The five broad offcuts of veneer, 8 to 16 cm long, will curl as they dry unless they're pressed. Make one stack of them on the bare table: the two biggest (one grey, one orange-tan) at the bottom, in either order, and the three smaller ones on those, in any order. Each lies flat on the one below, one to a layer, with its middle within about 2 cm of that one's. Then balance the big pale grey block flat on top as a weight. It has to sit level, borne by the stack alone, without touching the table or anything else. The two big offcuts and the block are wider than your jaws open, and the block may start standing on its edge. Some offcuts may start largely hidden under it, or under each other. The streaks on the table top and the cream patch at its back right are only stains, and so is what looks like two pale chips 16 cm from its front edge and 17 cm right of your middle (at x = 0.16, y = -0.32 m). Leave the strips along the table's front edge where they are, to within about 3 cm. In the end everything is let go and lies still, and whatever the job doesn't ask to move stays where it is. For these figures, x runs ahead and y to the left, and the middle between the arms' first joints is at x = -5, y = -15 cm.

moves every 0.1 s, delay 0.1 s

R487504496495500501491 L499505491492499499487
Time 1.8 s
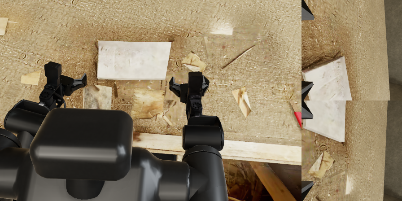C579 R536743324498558581600499504107e533700196 L424745331521560577596500473106e393699208

R473507491490499502492 L497510483485498498487
R465505492490499503486e502506512 L496507484484497498478
R466504493490499503490e504507515 L495508484483497499485e501509518
R467505493490498503486 L495507485484497498478e501509522
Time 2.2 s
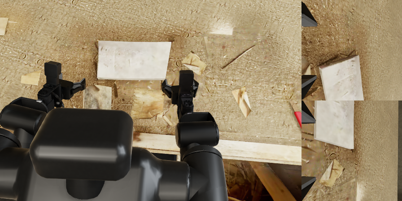C579 R526747320496569572600502503094e532702199 L423751323521576562597492477087e395702211

R467504494490498503491 L493507486484498499485
R465505493489499503487 L495508485484497499478
R465505494490499503491e486508521 L496508486484497498485
R465505493490499504486e488507521 L496509484483497498478
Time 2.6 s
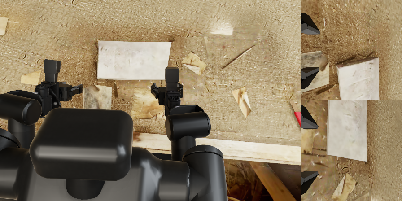C579 R513750316492580559600507504079e527705207 L422754315521588542597485482063e397705220

R469507492489499503490 L488512479479497499485e455493532
R467506493489499503486 L487513475476496498479e461493533
R471507493489499502490 L486513473474495498485e461491532
R473509493489500502486 L485514472472495498478e457486531
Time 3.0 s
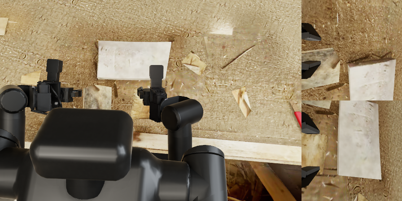C579 R498753311487589545599513504063e524707216 L423758309522594525597480488038e388704228

R472510493489500502491 L486516471472496498485e455481530
R469509492489499503487 L488512480481498500491e465483520
R468509491489498503491 L493507494494500502500
R467509491489498502486
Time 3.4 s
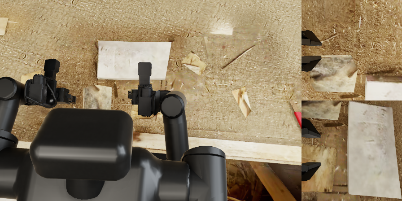C579 R486756307483594529599517502047e525709224 L418763300524597500597476498020e374699237

R467508491489499502490e502501522 Le486491503
R480504495493499502494e509501515 Le481487504
R485505495494498501491 L498500498
R482506495493499501491
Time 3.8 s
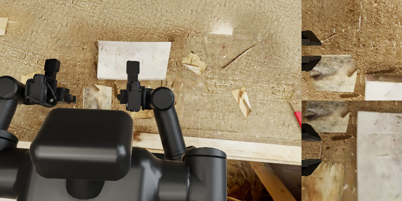C579 R475759304480597516598520501035e525709231 L419763301524597499597476498020e370696238

R477505494493499502494
R488502498497500501500e510500511 Le485489504
R491501498498500500492e513500511 Le484488505
R491503497497499500492
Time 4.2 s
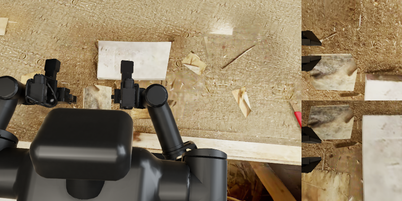C579 R469761302478597508598522499027e525709235 L419762301524597499597476499020e368695239

R489502497496499501495
R492501498497500501500e508499512
R492501499498500501500e513499513
R495503499498498499500
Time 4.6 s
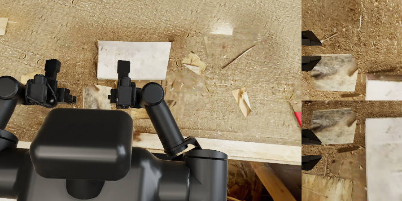C579 R465762301477597504597524498021e527709239 L419763300524597499597476498020e367694239

R493502498
R493501498498500500500 Le494495502
R495500499e510498510 Le494495502
R497500500e512498509
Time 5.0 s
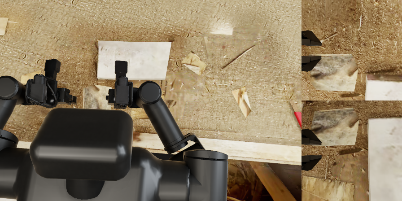C579 R463762300477597500597523498021e528708241 L419763300524597499597476498020e366693239

hold
hold
hold
hold
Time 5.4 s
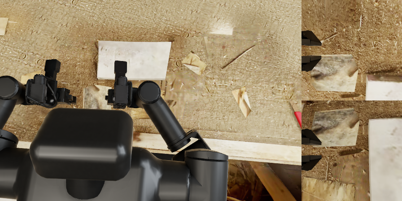C579 R463763299477597500597523498021e530708244 L419763300524597499597476498020e366693240

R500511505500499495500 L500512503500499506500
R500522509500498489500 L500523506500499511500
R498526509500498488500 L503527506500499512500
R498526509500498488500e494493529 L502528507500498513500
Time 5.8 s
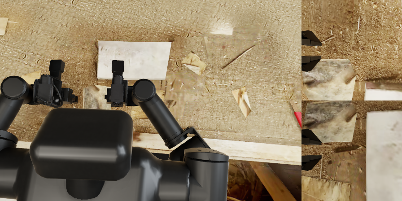C579 R463770302489599500599511500021e528707249 L418770303510599500599490500020e369696242

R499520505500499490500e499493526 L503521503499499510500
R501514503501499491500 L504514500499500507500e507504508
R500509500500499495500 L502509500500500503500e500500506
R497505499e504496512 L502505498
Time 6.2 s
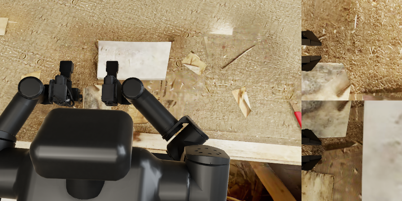C579 R463776304500600500600500501021e526705255 L419776303500600500600500501020e374699245

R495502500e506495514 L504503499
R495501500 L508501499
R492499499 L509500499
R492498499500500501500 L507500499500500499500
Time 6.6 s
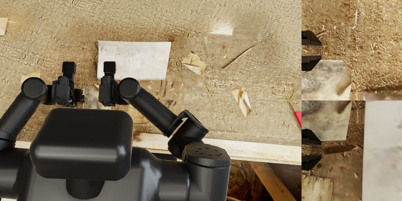C579 R461777304501600500600499501021e527704259 L421777303499600500600501500020e375699245

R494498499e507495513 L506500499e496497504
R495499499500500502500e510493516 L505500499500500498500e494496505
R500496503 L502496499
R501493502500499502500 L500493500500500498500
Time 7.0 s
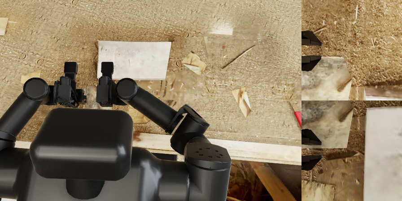C579 R458776303499600500600501501021e529703262 L423777303501600500600499500020e373698246

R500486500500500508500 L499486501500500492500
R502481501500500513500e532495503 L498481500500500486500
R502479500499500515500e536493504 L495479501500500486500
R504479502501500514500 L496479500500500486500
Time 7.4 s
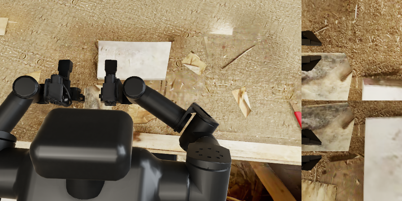C579 R458770303484599499599516501021e536702262 L424771303516599500599484500020e369695245

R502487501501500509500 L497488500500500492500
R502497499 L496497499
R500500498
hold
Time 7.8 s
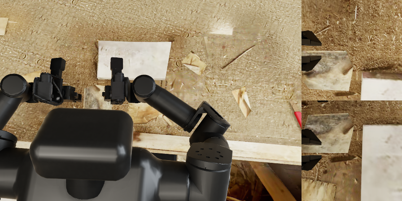C579 R458766304474597501597526502021e543701262 L423766303526597500597474500020e365692244

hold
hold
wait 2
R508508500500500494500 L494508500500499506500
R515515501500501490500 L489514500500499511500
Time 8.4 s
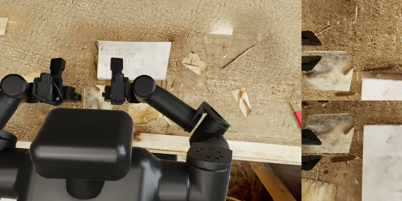C579 R459766304476597500597524501021e543701262 L422767303524597500597476500020e365692244

R510512501500500492500 L494512499500500508500
R505511501500500492500 L498511500500500507500
R502512501500500491500e491495514 L499512501500500508500
R500511500500500492500e492494515 L502511500500500507500
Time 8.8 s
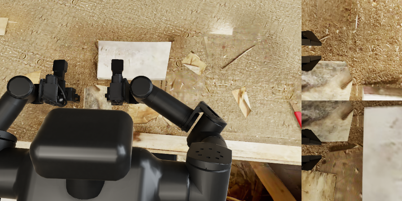C579 R463772303488599499599512500021e541701263 L419772303511599500599489500020e367694245

R502508503501499493500 L502509501500500505500
R500507501501499494500 L502508500500500504500
R499507501501500495500 L501508501500500505500
R498507501500500496500e493495512 L502508500499500504500
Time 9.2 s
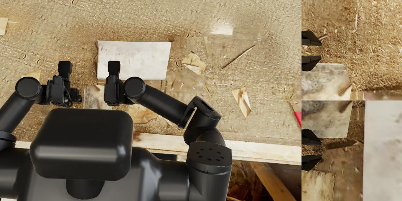C579 R464775303497600500600503501021e538699267 L419776303502600500600498500020e370696246

R499505502500500496500e497493514 L502505500500500503500
R500503503 L502504500
R498503501 L503504500e498498505
R499503501 L503503500e497497505
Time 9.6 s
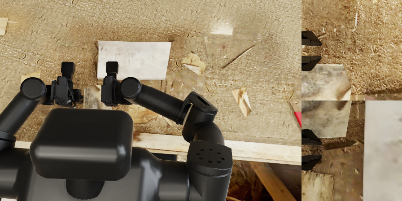C579 R463777303501600499600499500021e536698270 L420778303499600500600501500020e372697246

R499501501
hold
hold
R496500501 L504501499
R492500500 L507501499
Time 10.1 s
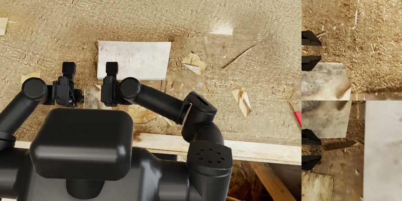C579 R463778304501600500600499500021e535698270 L420778303499600500600501500020e372697247

R491499499500499501500 L509500499499500499500
R492498499e499495508 L509500499499500498500
R493498500500499502500e501494510 L507500499
R493498500 L508500499500500498500
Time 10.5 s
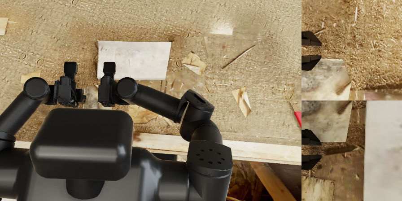C579 R461778303501600499600499501019e534697272 L422778303499600500600501500019e372697248

R494494500501500503500 L507496499500500497500e495496502
R494491500501500504500 L507493499500501496500e492494503
R495484499500499510500e519494504 L506485499500501490500
R495478499499500515500e529492503 L507479499500501484500
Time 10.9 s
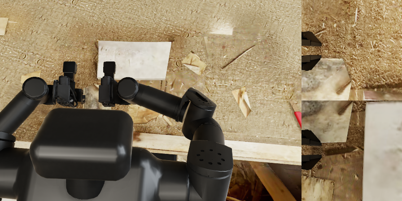C579 R461776303497600500600503501019e537696273 L422776303502600500600498501018e370695248

R495474501500499517500 L505476500500500483500
R494474500500499517500 L504476499500500483500
R495483500500500510500 L505485499501500489500
R495493499500500504500 L504494498500500496500
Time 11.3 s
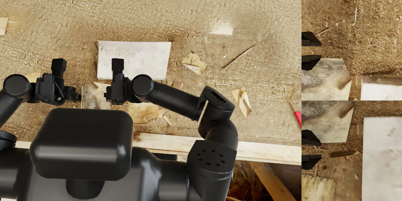C579 R460767304477597500597523501019e548694272 L422768304524597500597476501018e363690246

R495498498 L506498498
R495497499 L506498499
R495497499 L505498499
R495497499 L506498498
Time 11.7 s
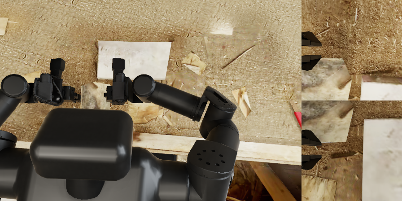C579 R460767304476597500597524501019e550693272 L422768303524597500597476501018e362690246

R495497499 L506498498
R495497499 L506498499
R508497497 L519497497
R520496495 L533497495
R527497494 L541496494
R526496494 L539496494
R526496494 L539495494
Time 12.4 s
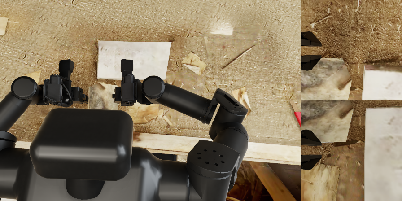C579 R470767302476597500597524501019e557691269 L432768302523597500597477501018e367694246

R526496494 L539495494
R526496494 L539495494
R526496494 L539495494
R526496494e521493484 L539495494
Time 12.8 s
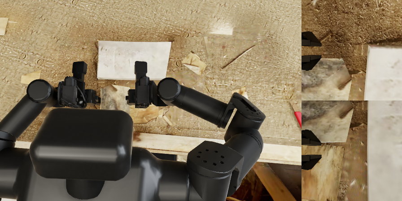C579 R485766300476597500597524501019e569687264 L446767299524597500597476501018e376700246

R526496494e520492483 L539495494
R526497494 L539495494
R526497494 L539495494
R526497494 L539496494e518507508
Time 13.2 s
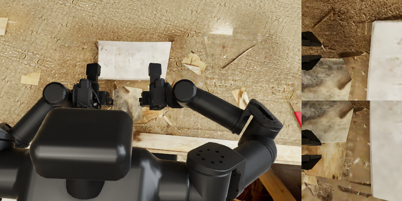C579 R496766298476597500597524501019e576683259 L458766298524597500597476501018e383704247

R525497495 L538497494e517506509
R512497496 L525497496
R506505497500499499500 L519504496500501502500
R504510497500499497500 L517510497500501505500
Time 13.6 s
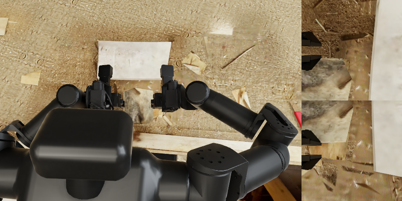C579 R507766297477597500597523501019e582678255 L468767296523597500597477501018e390706249

R505512497500500496500 L519509496500501503500
R499506498 L513504497e504500509
R494506498500500497500 L508504497499501503500e502499512
R493507499500499495500 L506506498499501505500
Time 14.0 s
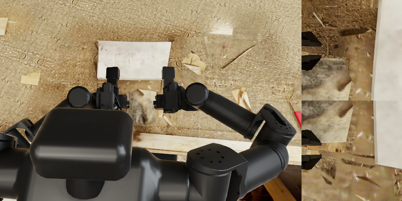C579 R510770296484599500599516501019e581679255 L471771296516599500599484501018e394707251

R492508498500499496500 L507506498500501504500
R493504499 L508502499
R493503499500500498500 L507502499500500502500
R493504499499500497500 L507503498500500503500e504499512
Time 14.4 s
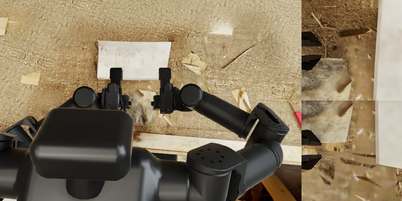C579 R510773296492600501600508501019e578682257 L471774296508600500600492501018e397707254

R492506498499499497500 L507505498499501503500e503498514
R491506499500499497500e489511500 L506505499500502503500
R492503500e492508499 L507501499
R492500498 L507498498
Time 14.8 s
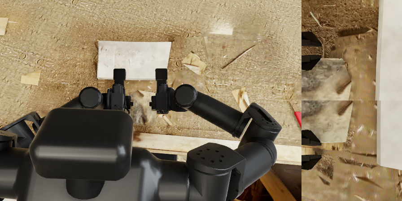C579 R510776296498600500600502501019e575685257 L471776296502600500600498500018e398707257

R493498499 L507497499e500499506
R493498499 L507497499e500499506
R492498499 L507497499
R492498499 L507497499
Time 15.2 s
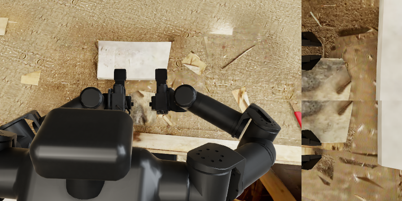C579 R510776296499600500600501501019e575685257 L471777296501600500600499500018e398707258

R492498499 L507497499
R492498499 L507497499
R492498499 L507497499
R494500499500500500500 L506499499499500500500
R495501500500500499500 L505501499
R499502500 L502501499500500501500
R503501500500500499500 L498500499
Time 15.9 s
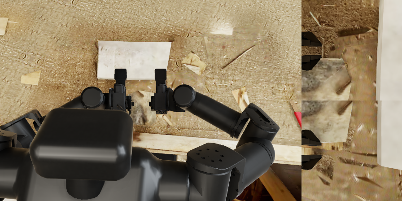C579 R510777296500600500600500501019e575686257 L471777296500600500600500501018e398707259

R507499500 L495499499e488495508
R509498500500500501500 L492498499e484493509
R510477500 L489476503
R510456501 L491455503
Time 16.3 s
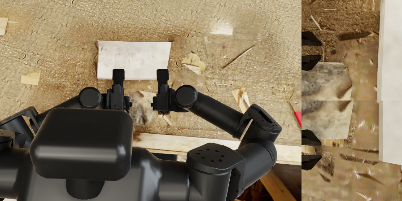C579 R513774295500600499600500501019e578683256 L468774295499600499600501500018e392704262

R518465506501499500505 L483466508501500498507
R528484506501497500505 L470486512502503500507
R534495504501497500507 L467497509500502500510
R534498504501498500505 L468498511501500500507
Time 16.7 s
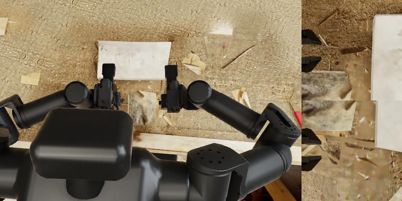C579 R521765296499600499600501504024e584676254 L460765297501600499600499499025e382698268

R534499504501498499507 L467499511501500500510e472479508
R535499505501498499505 L468499510500501500507e473477509
R535499505500498499507 L466499512501501501509
R535499505500498499505 L468500510501501500506
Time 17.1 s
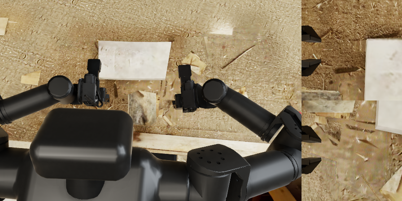C579 R534765296499600499600501508031e590669251 L446765302501600499600499499035e371690269

R534499505501498499507 L467500510500501500509
R535499504501498499505 L467499511500500501507
R535499504500498500507 L466499512501500501510
R536499505500498499505 L466500511501500500507
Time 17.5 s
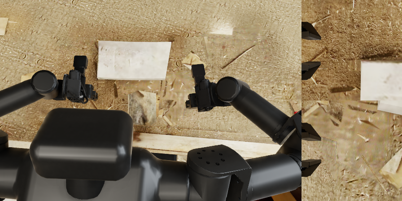C579 R550765297498600499599502512040e593663249 L431766305501600499600499497047e362682269

R536498505501498499507 L466500511500500501509
R534498504501498500505e505492492 L466500511500500501507
R535499504501498499508e504494493 L467499511501500500509
R533500502500498499506 L465500511501501500507
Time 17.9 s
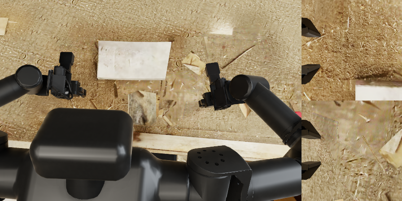C579 R562764298499600500599501515047e595659247 L420766309501600499600499497056e357676268

R534500501499498499507 L466500512501501501509
R535499503500498499505 L466499512500500501507
R535499504501498500507 L467499511500500500509
R534499503501498500505 L465500512501500501507
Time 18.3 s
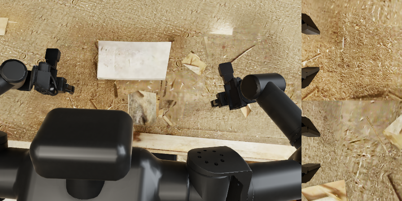C579 R577765299498600500598501520056e597656245 L404766313502600499600498496067e352670267

R534499502500498499507 L465500511501500501509
R534499502500498499505 L466500511501500501507
R534500502500498499507 L466500512500501501509
R534500502500498499505 L466499511500501500507
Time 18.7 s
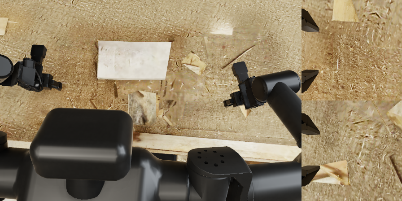C579 R590765300499600500597501523063e598654244 L392767316501600499600499495076e350665266

R533500502500498500507 L466499512501500501509
R534499502500498500505 L465499511501500501507
R521499501 L470500510500500500509
R507499501 L473499509500500501507
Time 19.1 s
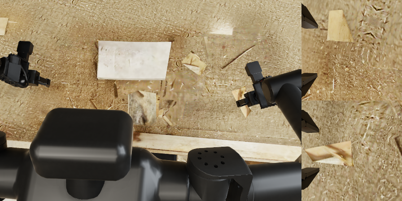C579 R604765300500600500597501526070e598653244 L377767320501600499600499494087e349662266

L480499508
L489499505
L490499505501500500506
L490499504501500500506
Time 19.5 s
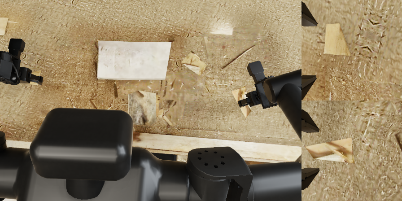C579 R603765300499600500597501526070e598652244 L372767322501600499600499493092e348662267

L489499504
L492500503
L492500503
L493499503
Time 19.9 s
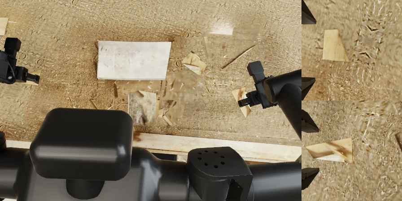C579 R603765300499600500596501526070e598652244 L368767323501600500600499494097e348661267

L493499503
L493500503
L496500502
hold
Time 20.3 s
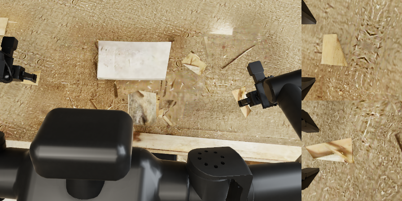C579 R603765300499600500596501526070e598653244 L365767325500600500600500494097e348661268

hold
hold
R499512504500499500500 L500511504
R499523507500498500500 L500523508499501500500
R497528507 L501529508
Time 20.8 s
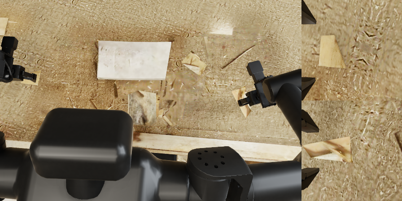C579 R604768302499600500596500527070e597654245 L364770326500600500600500493097e350663269

R499528506500498499500 L501528509
R499522502 L500521505
R499517497 L501514502
R501510497 L500509500
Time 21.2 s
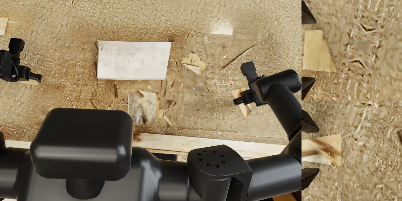C579 R603778304500600501595500530070e594661250 L364781328500600499600500493097e355669273

R500507497 L501506500
R500503498499500500488 L500502500500501500487
R500501498499500500488 L500500500500501500487
R500500499500500500477 L501499501500500500476
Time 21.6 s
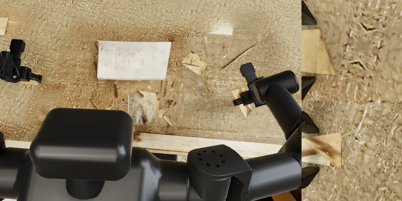C579 R603779304500600500596500530064e593663250 L364782328500600499600500493091e356670274

R500500499500501500483 L501499501500500500483
R500501498500500500489 L500500500501500500489
R500501498500500500490 L500500500500500500490
R500497498500500500490 L500496500500500500490
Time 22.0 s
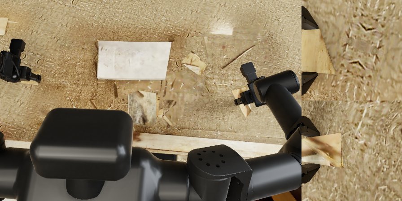C579 R603779304500600501596500529055e594662250 L364781328500600500600499493081e356670273

R500493498 L500492500
R501475498 L500474500
R502459500 L500459500
R503470504 L499472503
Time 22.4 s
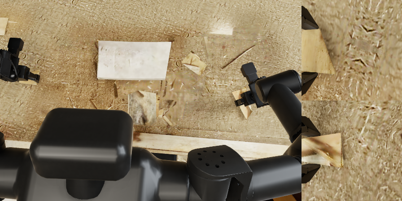C579 R602773302499600499596501529055e595659248 L365775327500600499600499493081e353667272

R501490504 L500491504
hold
hold
hold
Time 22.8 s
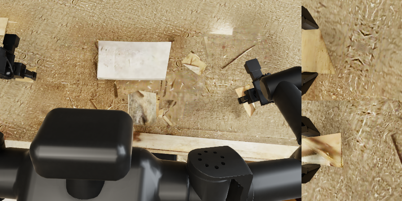C579 R603767304500600500596500529055e597655246 L364770328501600500600499493081e351664271

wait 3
R486500498 L508499498
R472500497 L516499495
R466500497 L520500494
R466499497 L519500494
R465499497 L519500494
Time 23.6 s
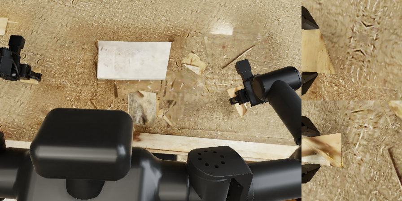C579 R592767303500600501596499529055e597656246 L371770327500600500600500493081e351665270

R466500498 L520500494
R466500497 L520500494
R465500497 L521500494
R466500497 L521500494
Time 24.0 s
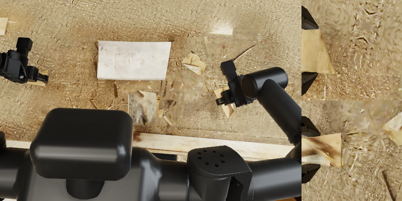C579 R578767302500600501596499529055e596658247 L378770324500600500600500493081e351666269

R466500497 L521500494
R466500497 L521500494
R465500497e492517502 L521500494
R465500497e491518501 L521500494
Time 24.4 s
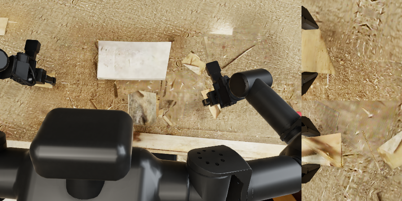C579 R563766301501600501596499529055e593663249 L387769322500600500600500493081e352667269

R464500496 L521500494
R466500496 L522500494
R466500497 L521501493
R465500497 L521501492
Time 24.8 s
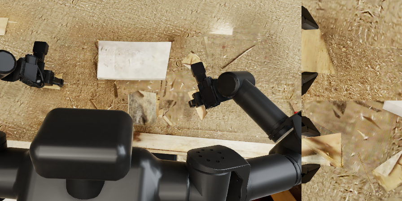C579 R550766300501600501596499529055e590669250 L395769320500600500600500493081e353669269

R465500497 L521501492e505511497
R465501496 L522500493e506512497
R465501496 L522500494
R465501495 L521500494
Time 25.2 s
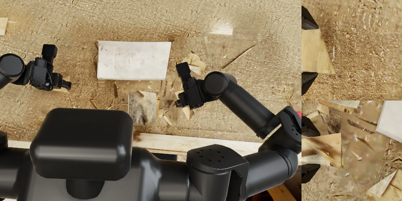C579 R536766300501600501596499529055e586675253 L403769317500600500600500492081e355673268

R465501495 L521500494
R465501495 L521500493
R465501496 L521500493
R465500496e480519504 L521501493
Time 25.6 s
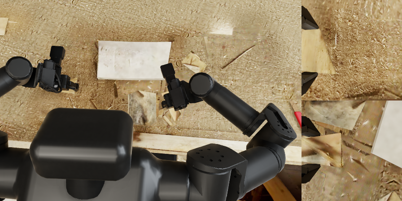C579 R522765299500600501596499529055e580681256 L411769315500600500600500493081e357676268

R465500495e480518504 L522501493
R465501496 L522500492
R466501496 L521500492
R466501496 L521501492
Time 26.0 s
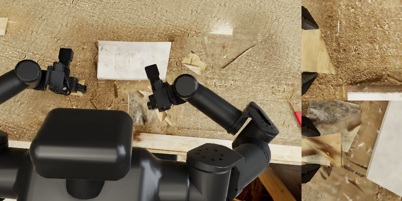C579 R506765297500600501596500529055e571688258 L420769313500600500600500493081e360680269

R466501496 L521501493
R480501497 L513500495
R485508498e493499511 L512500495
R486514499e491499512 L512500495
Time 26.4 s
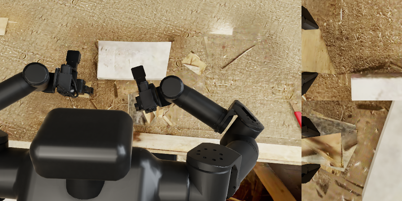C579 R496766296499600500596500529055e565692260 L425769311500600500600500493081e363683269

R486512499 L514500494
R492512499 L511501496
R498513500 L509501496
R501512500 L507501497
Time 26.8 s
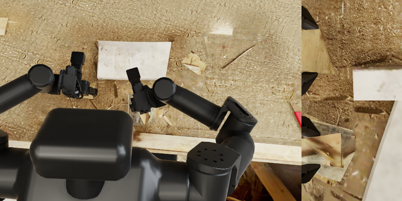C579 R492771296500600501596500530055e561692263 L430768310500600500600500493081e365685269

R500510499 L506500497
R500509498e500497505 L505500498
R500508498e500497506 L505501498
R502507501 L505501498
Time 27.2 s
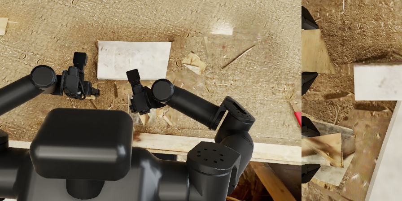C579 R491774296499600500596501530055e561693264 L432768309500600500600500493081e366686269

R502508501 L505501497
R501505500 L503500498e499497504
Le498496504
hold
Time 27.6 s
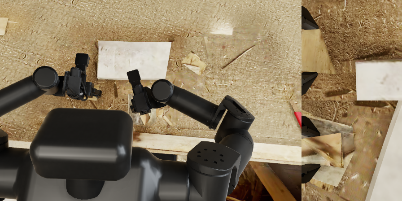C579 R492776296500600500596500530055e560692265 L434769308500600500600500493081e366686270

hold
hold
R500502500499500500509
R500503500
R500502500500500500518
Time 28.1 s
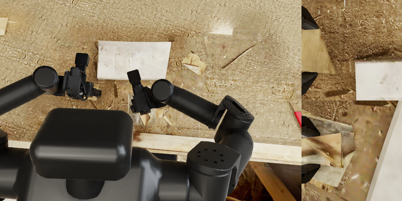C579 R492777296500600500596500529055e560692265 L434769308500600500600500492081e366685270

R500500500500500500518
R503485502500500500512
R506471505
R507469509501499500500
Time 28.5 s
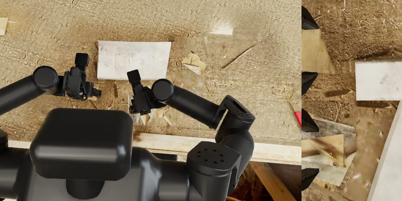C579 R492774295500600499596500530072e561691265 L434769308500600500600500492081e366685270

R515481515501496500500 L512500496e505501506
R523491521500493500500e513480516 L525500493e512507507
R529496526500493500500e512479517 L533499491
R530498526501493499500 L533499491
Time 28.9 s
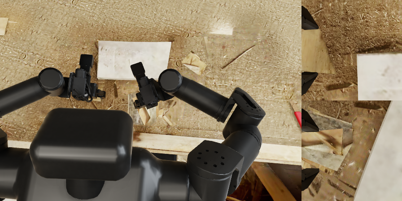C579 R498767301499600499593502537072e566686269 L440768307500600500600500493081e369687272

R529499524501493499505 L532500491
R528499524501493499505 L532500490
R528499524501494499505 L532500490
R528498524500494499500 L531501490e520507509
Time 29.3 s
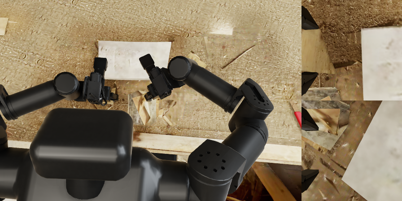C579 R509767310499600500588501547076e569680274 L453768303501600500600499493081e377692273

R528498524500494499500 L531501490e520506510
R528498525501494499500 L530500492
R528498523500494500500 L531500492
R528498523500494500500 L531500491
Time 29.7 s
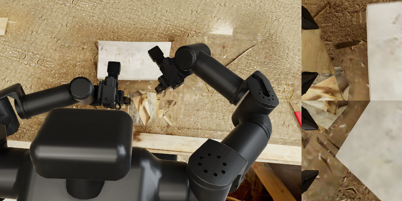C579 R520767319499600499583501556078e570675277 L466768299501600500600499493081e386696276

R528498523501494499505 L531499491
R528498522500493499505 L531500491e524502511
R528498522500493499500e504478512 L531501490e525500512
R529497523501494499500 L531501492
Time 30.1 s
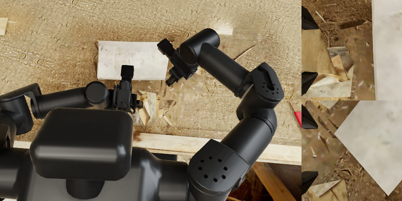C579 R530767328498600499577502564082e571669281 L479768296501600499600499493081e396698278

R530498523501493498500 L528508492
R529498522500493499500 L524515494
R518498513500497499500 L513511496e514497508
R516498512500498499500 L504515497e506495509
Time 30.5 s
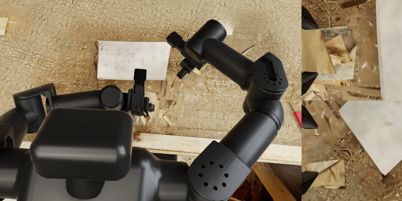C579 R541766337499600500570501571082e572662285 L489771293501600499600499493081e406700279

R516500513500496500500 L499519502
R518499514501496499500 L498520501
R510499507 L500511500
R508499506500498499506 L501504499
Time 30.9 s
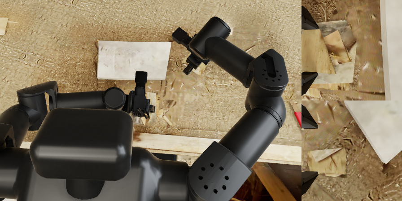C579 R547766341500600500567500574082e572660286 L489778293500600500600500493081e408698281

R508499507500498500506 L501501498e501495507
R509499508500498500500 Le501494509
R508499507
R506499506
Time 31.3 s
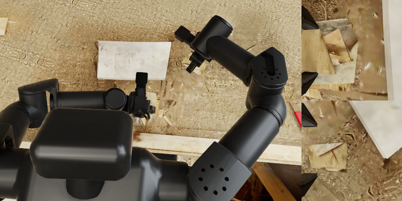C579 R550766344500600500564501577088e572659287 L490778293501600500600499492081e409698283

R506499505500499500500
R506500505500498500500
R506500505 Le501494509
R503499503 Le501494509
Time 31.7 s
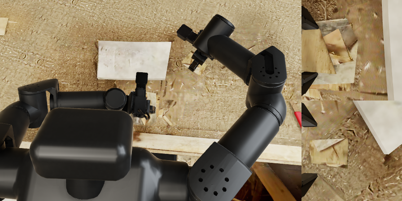C579 R552766345499600499563501578088e571658287 L490778292501600499600499493081e409697283

R501499502 L500499502
hold
hold
R498511503500501500500 L501501500500500500509
R496522505500503500500 L501503500
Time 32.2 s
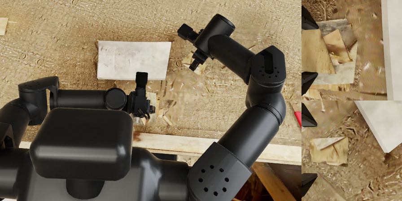C579 R553767347500600500563500578088e570659288 L490778293500600500600500492081e409696285

R494529502499503500500 L500502500500500500519
R495529503500504500500 L500500500500500500518
R497521501 L496486505500500499514
R500514499 L493472509501501499500e485487515
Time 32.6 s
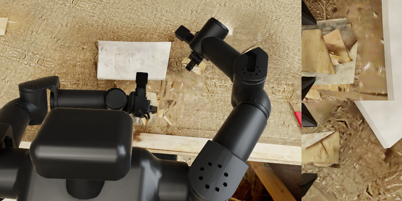C579 R551777348500600500566500575088e563665290 L489778293501600499600499492097e408696286

R500509500 L493473512e487485516
R499507499 L488485518503502497500
R500505498 L480495523504502496500
R500503498499500500487 L475498528505502496500
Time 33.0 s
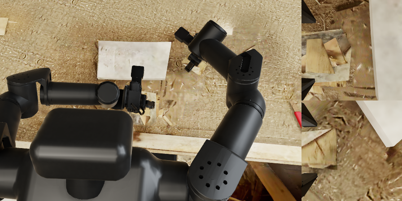C579 R551780349500600500567500574088e560667290 L485770298504600502599496490099e401691290

R500501499499500500487 L478497528505503495500
R500500499500500500477 L477497529505502496500
R500500500500500500484 L477496529505502496500
R500501499500500500489 L477496528505502496500
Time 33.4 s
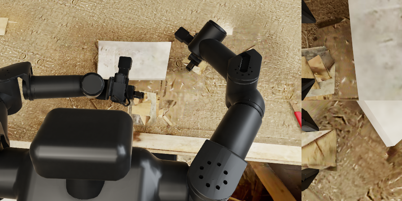C579 R551780349500600500567500575072e560668290 L475769311512599509598489485099e389685292

R500501498500500500490 L477497528505502496500
R500497498500500500490 L477497528504503496500
R500493498 L477497529504502496500
R501479500 L478497528505501497505
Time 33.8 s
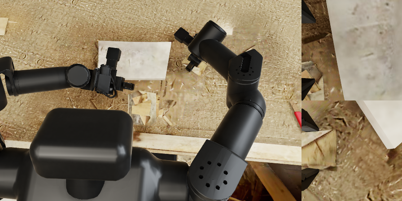C579 R550780348500600500566501575072e561667290 L467768320519597513597484481099e382680292

R501467502 L480498524504502497505
R500467504 L485498518503502497500
R499482504 L483498520503501498500
R500495502 L484498519503501497500
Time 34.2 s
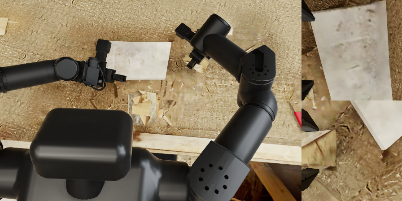C579 R550769348500600500566500575072e567661289 L460767329525595518595480476104e376676292

L484498520503500498500
L491499511
L494499509502501499500
L493499509
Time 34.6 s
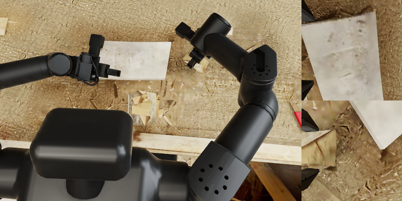C579 R550769348500600500566500575072e567661289 L456767334528594521594478474104e373674292

L491500510501500499500
L493499509
L493499508501500499500
L495499508e497501497
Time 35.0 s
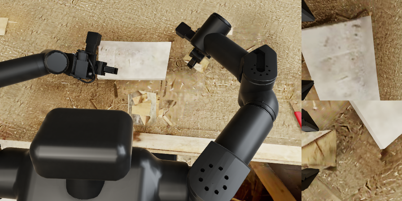C579 R550769348500600500566500575072e567661289 L453767337529593521594477474104e372673291

L494500507501500499500
L495500506501500499500
L496500503
hold
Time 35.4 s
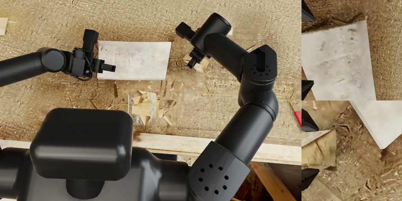C579 R550769348500600500566500575072e567661289 L451766340530593522593476473104e371673291

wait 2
R490499491
R479499481
R472500476
R472501475
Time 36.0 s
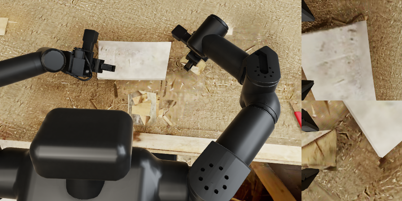C579 R545768344500600500567499574072e569661288 L451766340530593523593476473104e371673291

R473500476
R473500476
R473500476
R473501476
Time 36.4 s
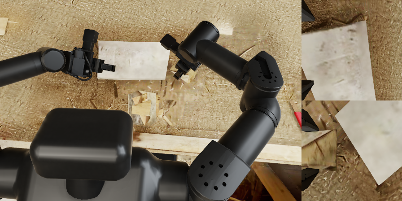C579 R535768334500600500567499574072e570664285 L451766340530593523593476473104e371673291

R472501475
R472501475
R471500476
R471500476
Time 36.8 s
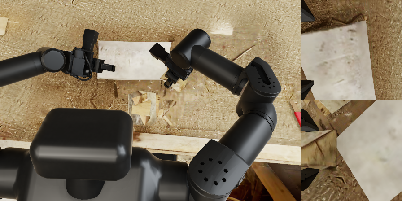C579 R523767324501600500567499574072e569669283 L451766340530593523593476473104e371673291

R471501475
R471501475
R472501475e493507500
R472501475e493505502
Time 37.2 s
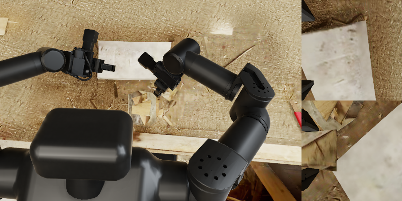C579 R513767316500600500567500574072e567674281 L451766340530593523593476473104e371673291

R474500476
R472500476
R472502474
R473501475
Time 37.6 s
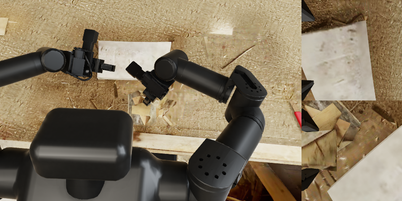C579 R502766307500600501567499574072e564677281 L451766340530593523593476473104e371673291

R483501483
R486506486
R485510486e491506501
R484510483e490507501
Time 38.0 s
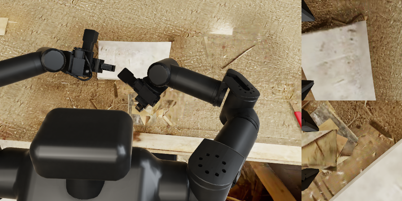C579 R495767301500600501567500574072e561680280 L451766340530593523593476473104e371673291

R492506490
R496508496
R499512497
R499512497
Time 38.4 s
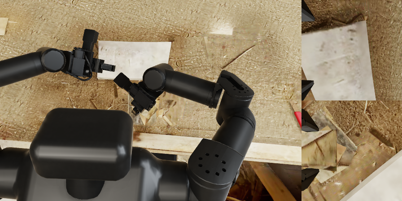C579 R492770298500600501567500575072e558682280 L451766340530593523593476473104e371673291

R498510497
R498509497
R498509497
R498509497
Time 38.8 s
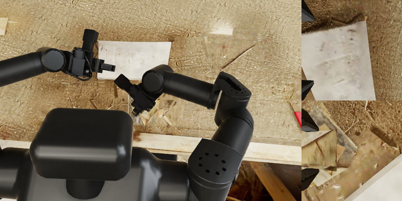C579 R492774298500600500567500575072e557683280 L451766340530593523593476473104e371673291

R498508497
R499505497
R499502497
R499501498
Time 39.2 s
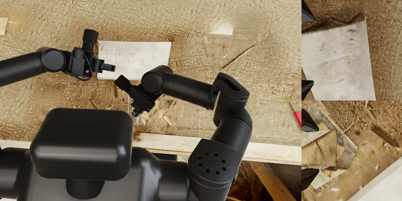C579 R492776297500600500567500575072e557684279 L451766340530593523593476473104e371673291

R499502498
R499502498
R499501498
R499501498
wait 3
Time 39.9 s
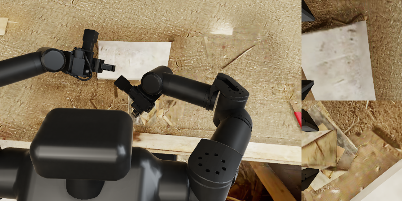C579 R492776297500600500567500575072e557684279 L451766340530593523593476473104e371673291

hold
R500501500500500500509
R499503499 L500500501
R500502499500500500518 L500500501
R500500500500500500518 L500501500
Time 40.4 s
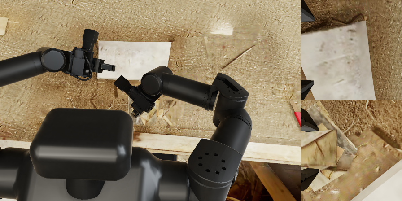C579 R491777297500600500567500575075e557684279 L451766340530593523593476473104e371673291

R502485505500502500513 L500501500
R504471510501503501500
R504475513502502502500
R507487519503508504500
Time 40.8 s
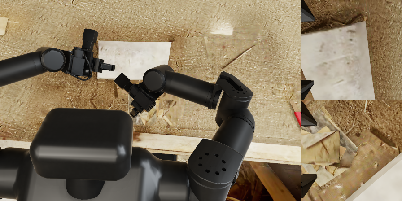C579 R492771298499600500568501573090e559682279 L451766340530593523593476473104e371673291

R510494523504514506500
R514496529504517507506
R513497528503517508506
R514497531504517508507
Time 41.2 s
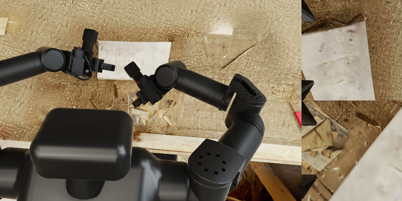C579 R495768307490599506581505559093e566680276 L451766340530593523593476473104e371673291

R515498530504517507500
R516498530504517507505e511503485
R515498530504516507500e509504485
R514498527503516507505
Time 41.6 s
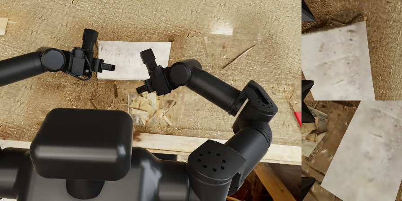C579 R501767321480597516593513535100e572680270 L451766340530593523593476473104e371673291

R512499523503513506500
R510499518502510504500
R506499510501506502500
R505499509501505502500
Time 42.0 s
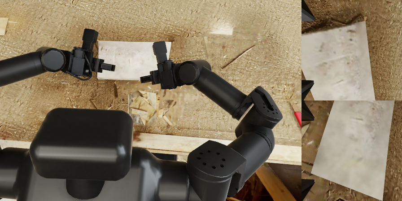C579 R504767328477595522596518523103e573680267 L451766340530593523593476473104e371673291

R506499510501506503500
R507499510501505502500
R506499508501504501500
R504499508501504502500
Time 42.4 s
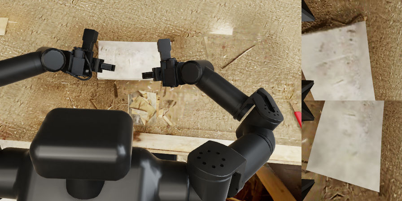C579 R506766332475594525596521517103e574681267 L451766340530593523593476473104e371673291

R505499507501505502500
R506499507501505502500
R504500506501503501500
R503500504
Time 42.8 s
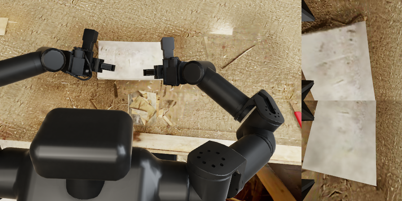C579 R507766334474593528597523512103e574681266 L451766340530593523593476473104e372673291

R502499502
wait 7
R500509506 L500509505
R500519512 L501518511
R499523514 L500523513
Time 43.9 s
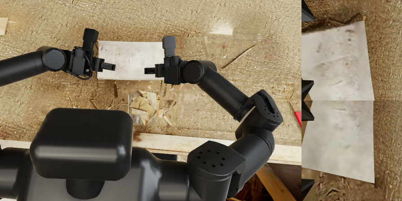C579 R508769337474592529597524511103e573681266 L451769342531592523593476473104e373673291

R499522514 L500524513
R498519508 L501521507
R496516503 L502517501
R492509500 L506510498500501500500
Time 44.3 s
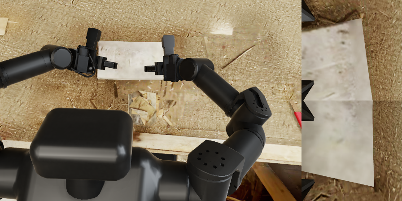C579 R507777341474592529597523511103e567684270 L452777346530592523593476473104e379677294

R488503500 L509503498
R485500500499500501500 L513499498500501499500
R484499499499499502500 L515498498500501498500
R481497498500498503500 L516497497500501497500
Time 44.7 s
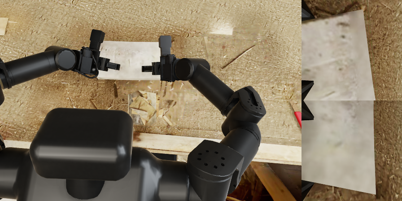C579 R505779342475593528597523510106e565685271 L455779346530593523593476472106e382678294

R478495497500497504500 L519495495499502496500
R479491498500497504500 L518491496499502496500
R480488499500498504500 L517488497500502496500e500503498
R481468500501498504500e505499497 L516468497500501496500e491496497
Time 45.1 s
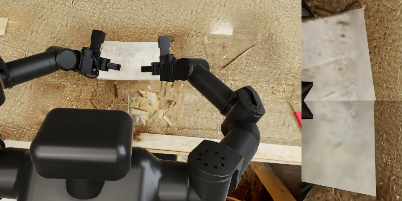C579 R504779341475593528597523510107e565685271 L455779345530593522593477471107e382678294

R483450500501498504500 L516450497500501495500
R483462502501498505500 L517461500500502495500
R483483501501498505500 L517481500500502496500
R483493499500498504500 L516492496500502496500
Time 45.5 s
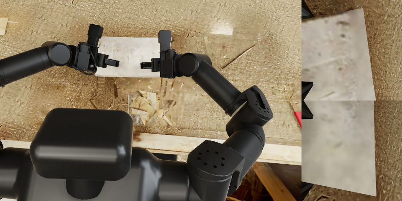C579 R504768342475593528597523510107e568683270 L455768346530593523593477472107e377675293

R483494498500498504500 L516492496500502496500
R483493498500498504500 L517492496500502496500
R482493498500498504500 L516493496499501496500
R482493498500498504500 L516493496499501496500
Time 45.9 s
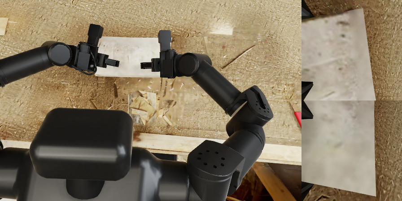C579 R504768342475593528597523510107e568683270 L455768346530593523593477472107e377675293

R482493498501498504500 L516493496500502496500
R482493499501498504500 L516493496500502496500
R483494498500498504500 L516493496500502496500
R483494498500498504500 L516493496500502496500
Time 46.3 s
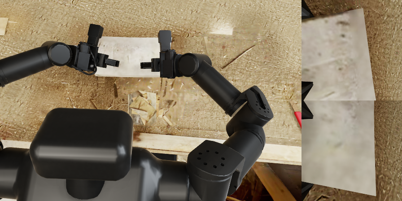C579 R504768342475593528597522510107e569683268 L455768346530593523593477472107e377676293

R483493498500498504500 L516493496499502496500
R485493485500498505500 L520492482499501496500
R487493472500498505500 L524492469500501495500
R488495463500498504500 L525494460499502495500
R487494462500498505500 L523494459499503496500
R488493463500497505500 L523493460499503496500
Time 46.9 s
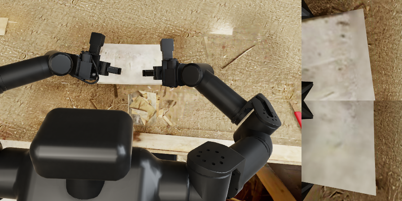C579 R507768332476593529597522510107e574683263 L457768336529593524593477472107e374677289

R488493463500497504500 L523492460499502495500
R488493464500498505500 L523492460499502495500
R488494463499498505500 L523493459499502495500e497513484
R489494463499498505500e510499475 L523493460499502495500e498514483
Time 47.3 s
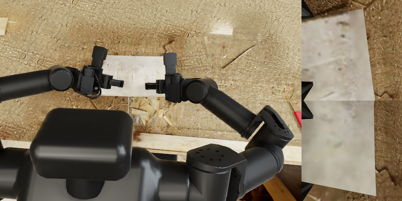C579 R509768318476593529597522510107e581681253 L460768323529592524593477472107e371680284

R489493463500498505500e509498475 L523492460498502495500
R489493463500498505500 L522492460498502495500
R488494462500498505500 L522492461499502495500
R488494462499498505500 L521492460499502496500
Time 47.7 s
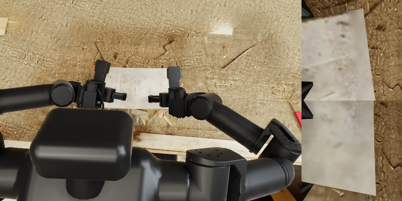C579 R513767304476592530597522510107e586678243 L463768308530592524593477472107e370684278

R488494461499498505500 L520492460499502496500
R485494475499498505500 L518492473499502496500
R485495477499498506500 L517493476499502496500
R486494478500498506500 L518493477500501495500
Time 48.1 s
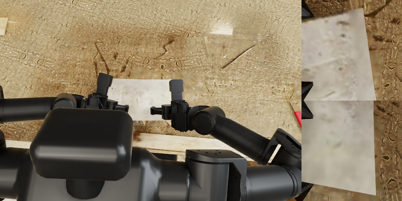C579 R515768295476593529597522510107e589674237 L465768298529593523593477472107e370686274

R487496474499498505500 L519494474499502495500e503510487
R485495482499499505500 L517493481499502496500
R484499490499499505500 L516496489499501496500
R484502494500498505500 L516499493499501495500
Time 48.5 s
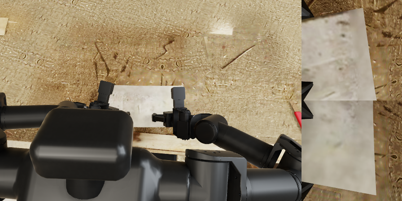C579 R516768288476593529597522510107e591672234 L466769291529593523593477472107e370688270

R484503494500498505500 L515500494499501495500
R483502493500499505500 L514500494500502496500
R483502494500499505500 L515500494500502496500
R483502494499499505500 L515500494499501496500
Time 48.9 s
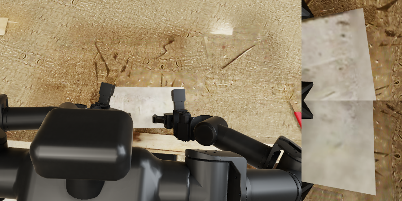C579 R516771287475592529597522510107e591673234 L467772290530593523593477472107e371690270

R483502495499499505500 L514499494499501496500
R482500496500499505500 L514497495500501496500
R482497496500499505500 L514495496500501495500
R482495497500499505500 L514493496500501495500
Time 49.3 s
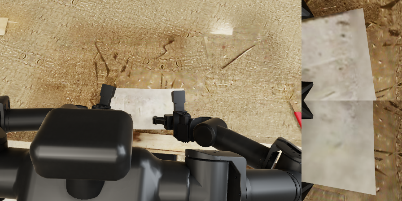C579 R517774286476593529597522510107e590674233 L467774289530593523593477472107e372691269

R482494498500499505500 L514492497500501496500
R482494497500499505500 L513492496499502496500
R482494497500498505500 L513492496499502496500
R482494498500498505500 L514492497500501496500
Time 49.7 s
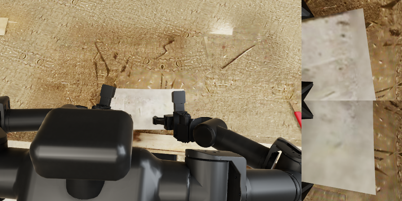C579 R517774286476593529597522510107e590674233 L467774289530593523593477472107e372691269

R482494498500499505500 L514492497500501496500
R482494498500499505500 L513492497500501496500
R482494498500499505500 L514492497500501496500
R482494498500499505500 L514492497500501496500
R483496498500499504500 L512494497499501496500
R485498498500499504500 L511497497499501496500
R488499498500499503500 L508498498500501497500
R492499498 L505498499500500498500
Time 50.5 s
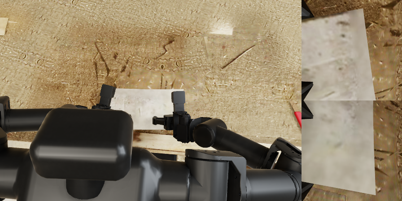C579 R517774286476593529597522510107e590674233 L467775289530593523593477472107e372691269

R498500498500500501500 L499499499500500499500
R504500498 L494499500500500500500
R507499497 L491498500
R510498497 L488498500
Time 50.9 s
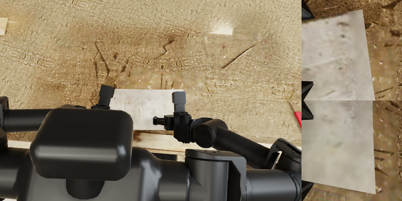C579 R517774285474592529597524510105e591673233 L466775289531592523593476472106e370690269

R510481496 L489480499
R509463496 L490462499
R517460494 L482459498
R526465490 L472464497
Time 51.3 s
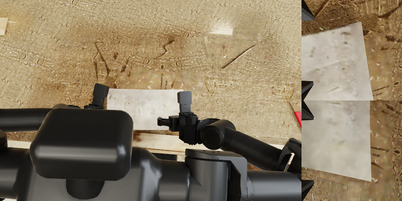C579 R522765283474592529597524510105e595663232 L461765288530593522593476472105e364684268

R531469486 L466467494
R531469485 L467467494e469466482
R518482490 L481481497e483480487
R506495496 L495494499
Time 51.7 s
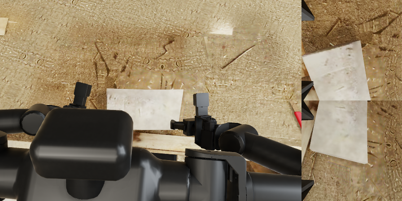C579 R533752279474592529597524510105e601644230 L449753286530592523593477472105e353673263

R498500498
hold
hold
hold
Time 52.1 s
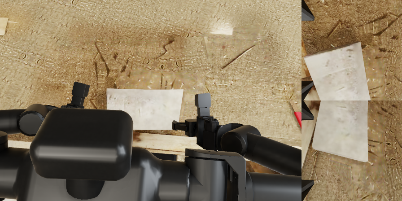C579 R534752279474592529597524510105e601641230 L448752286530592523593476472105e352671262

hold
hold
hold
hold
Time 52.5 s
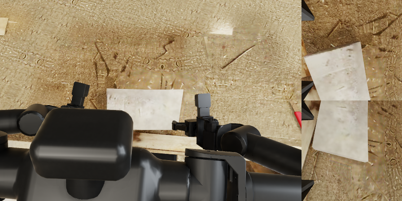C579 R534752278474592529597524510105e601641230 L448752286530592523593476472105e352671262

hold
hold
hold
hold
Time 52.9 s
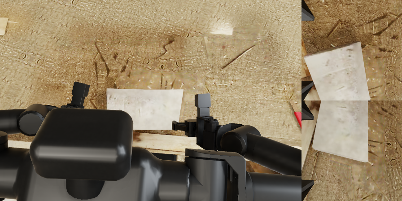C579 R534752278474592529597524510105e601641230 L448752286530592523593476472105e352671262

hold
hold
hold
hold
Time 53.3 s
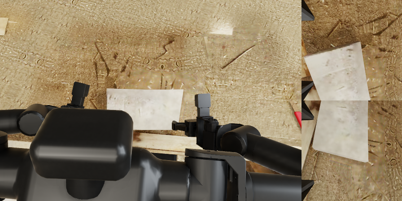C579 R534752278474592529597524510105e601641230 L448752286530592523593476472105e352671262

done
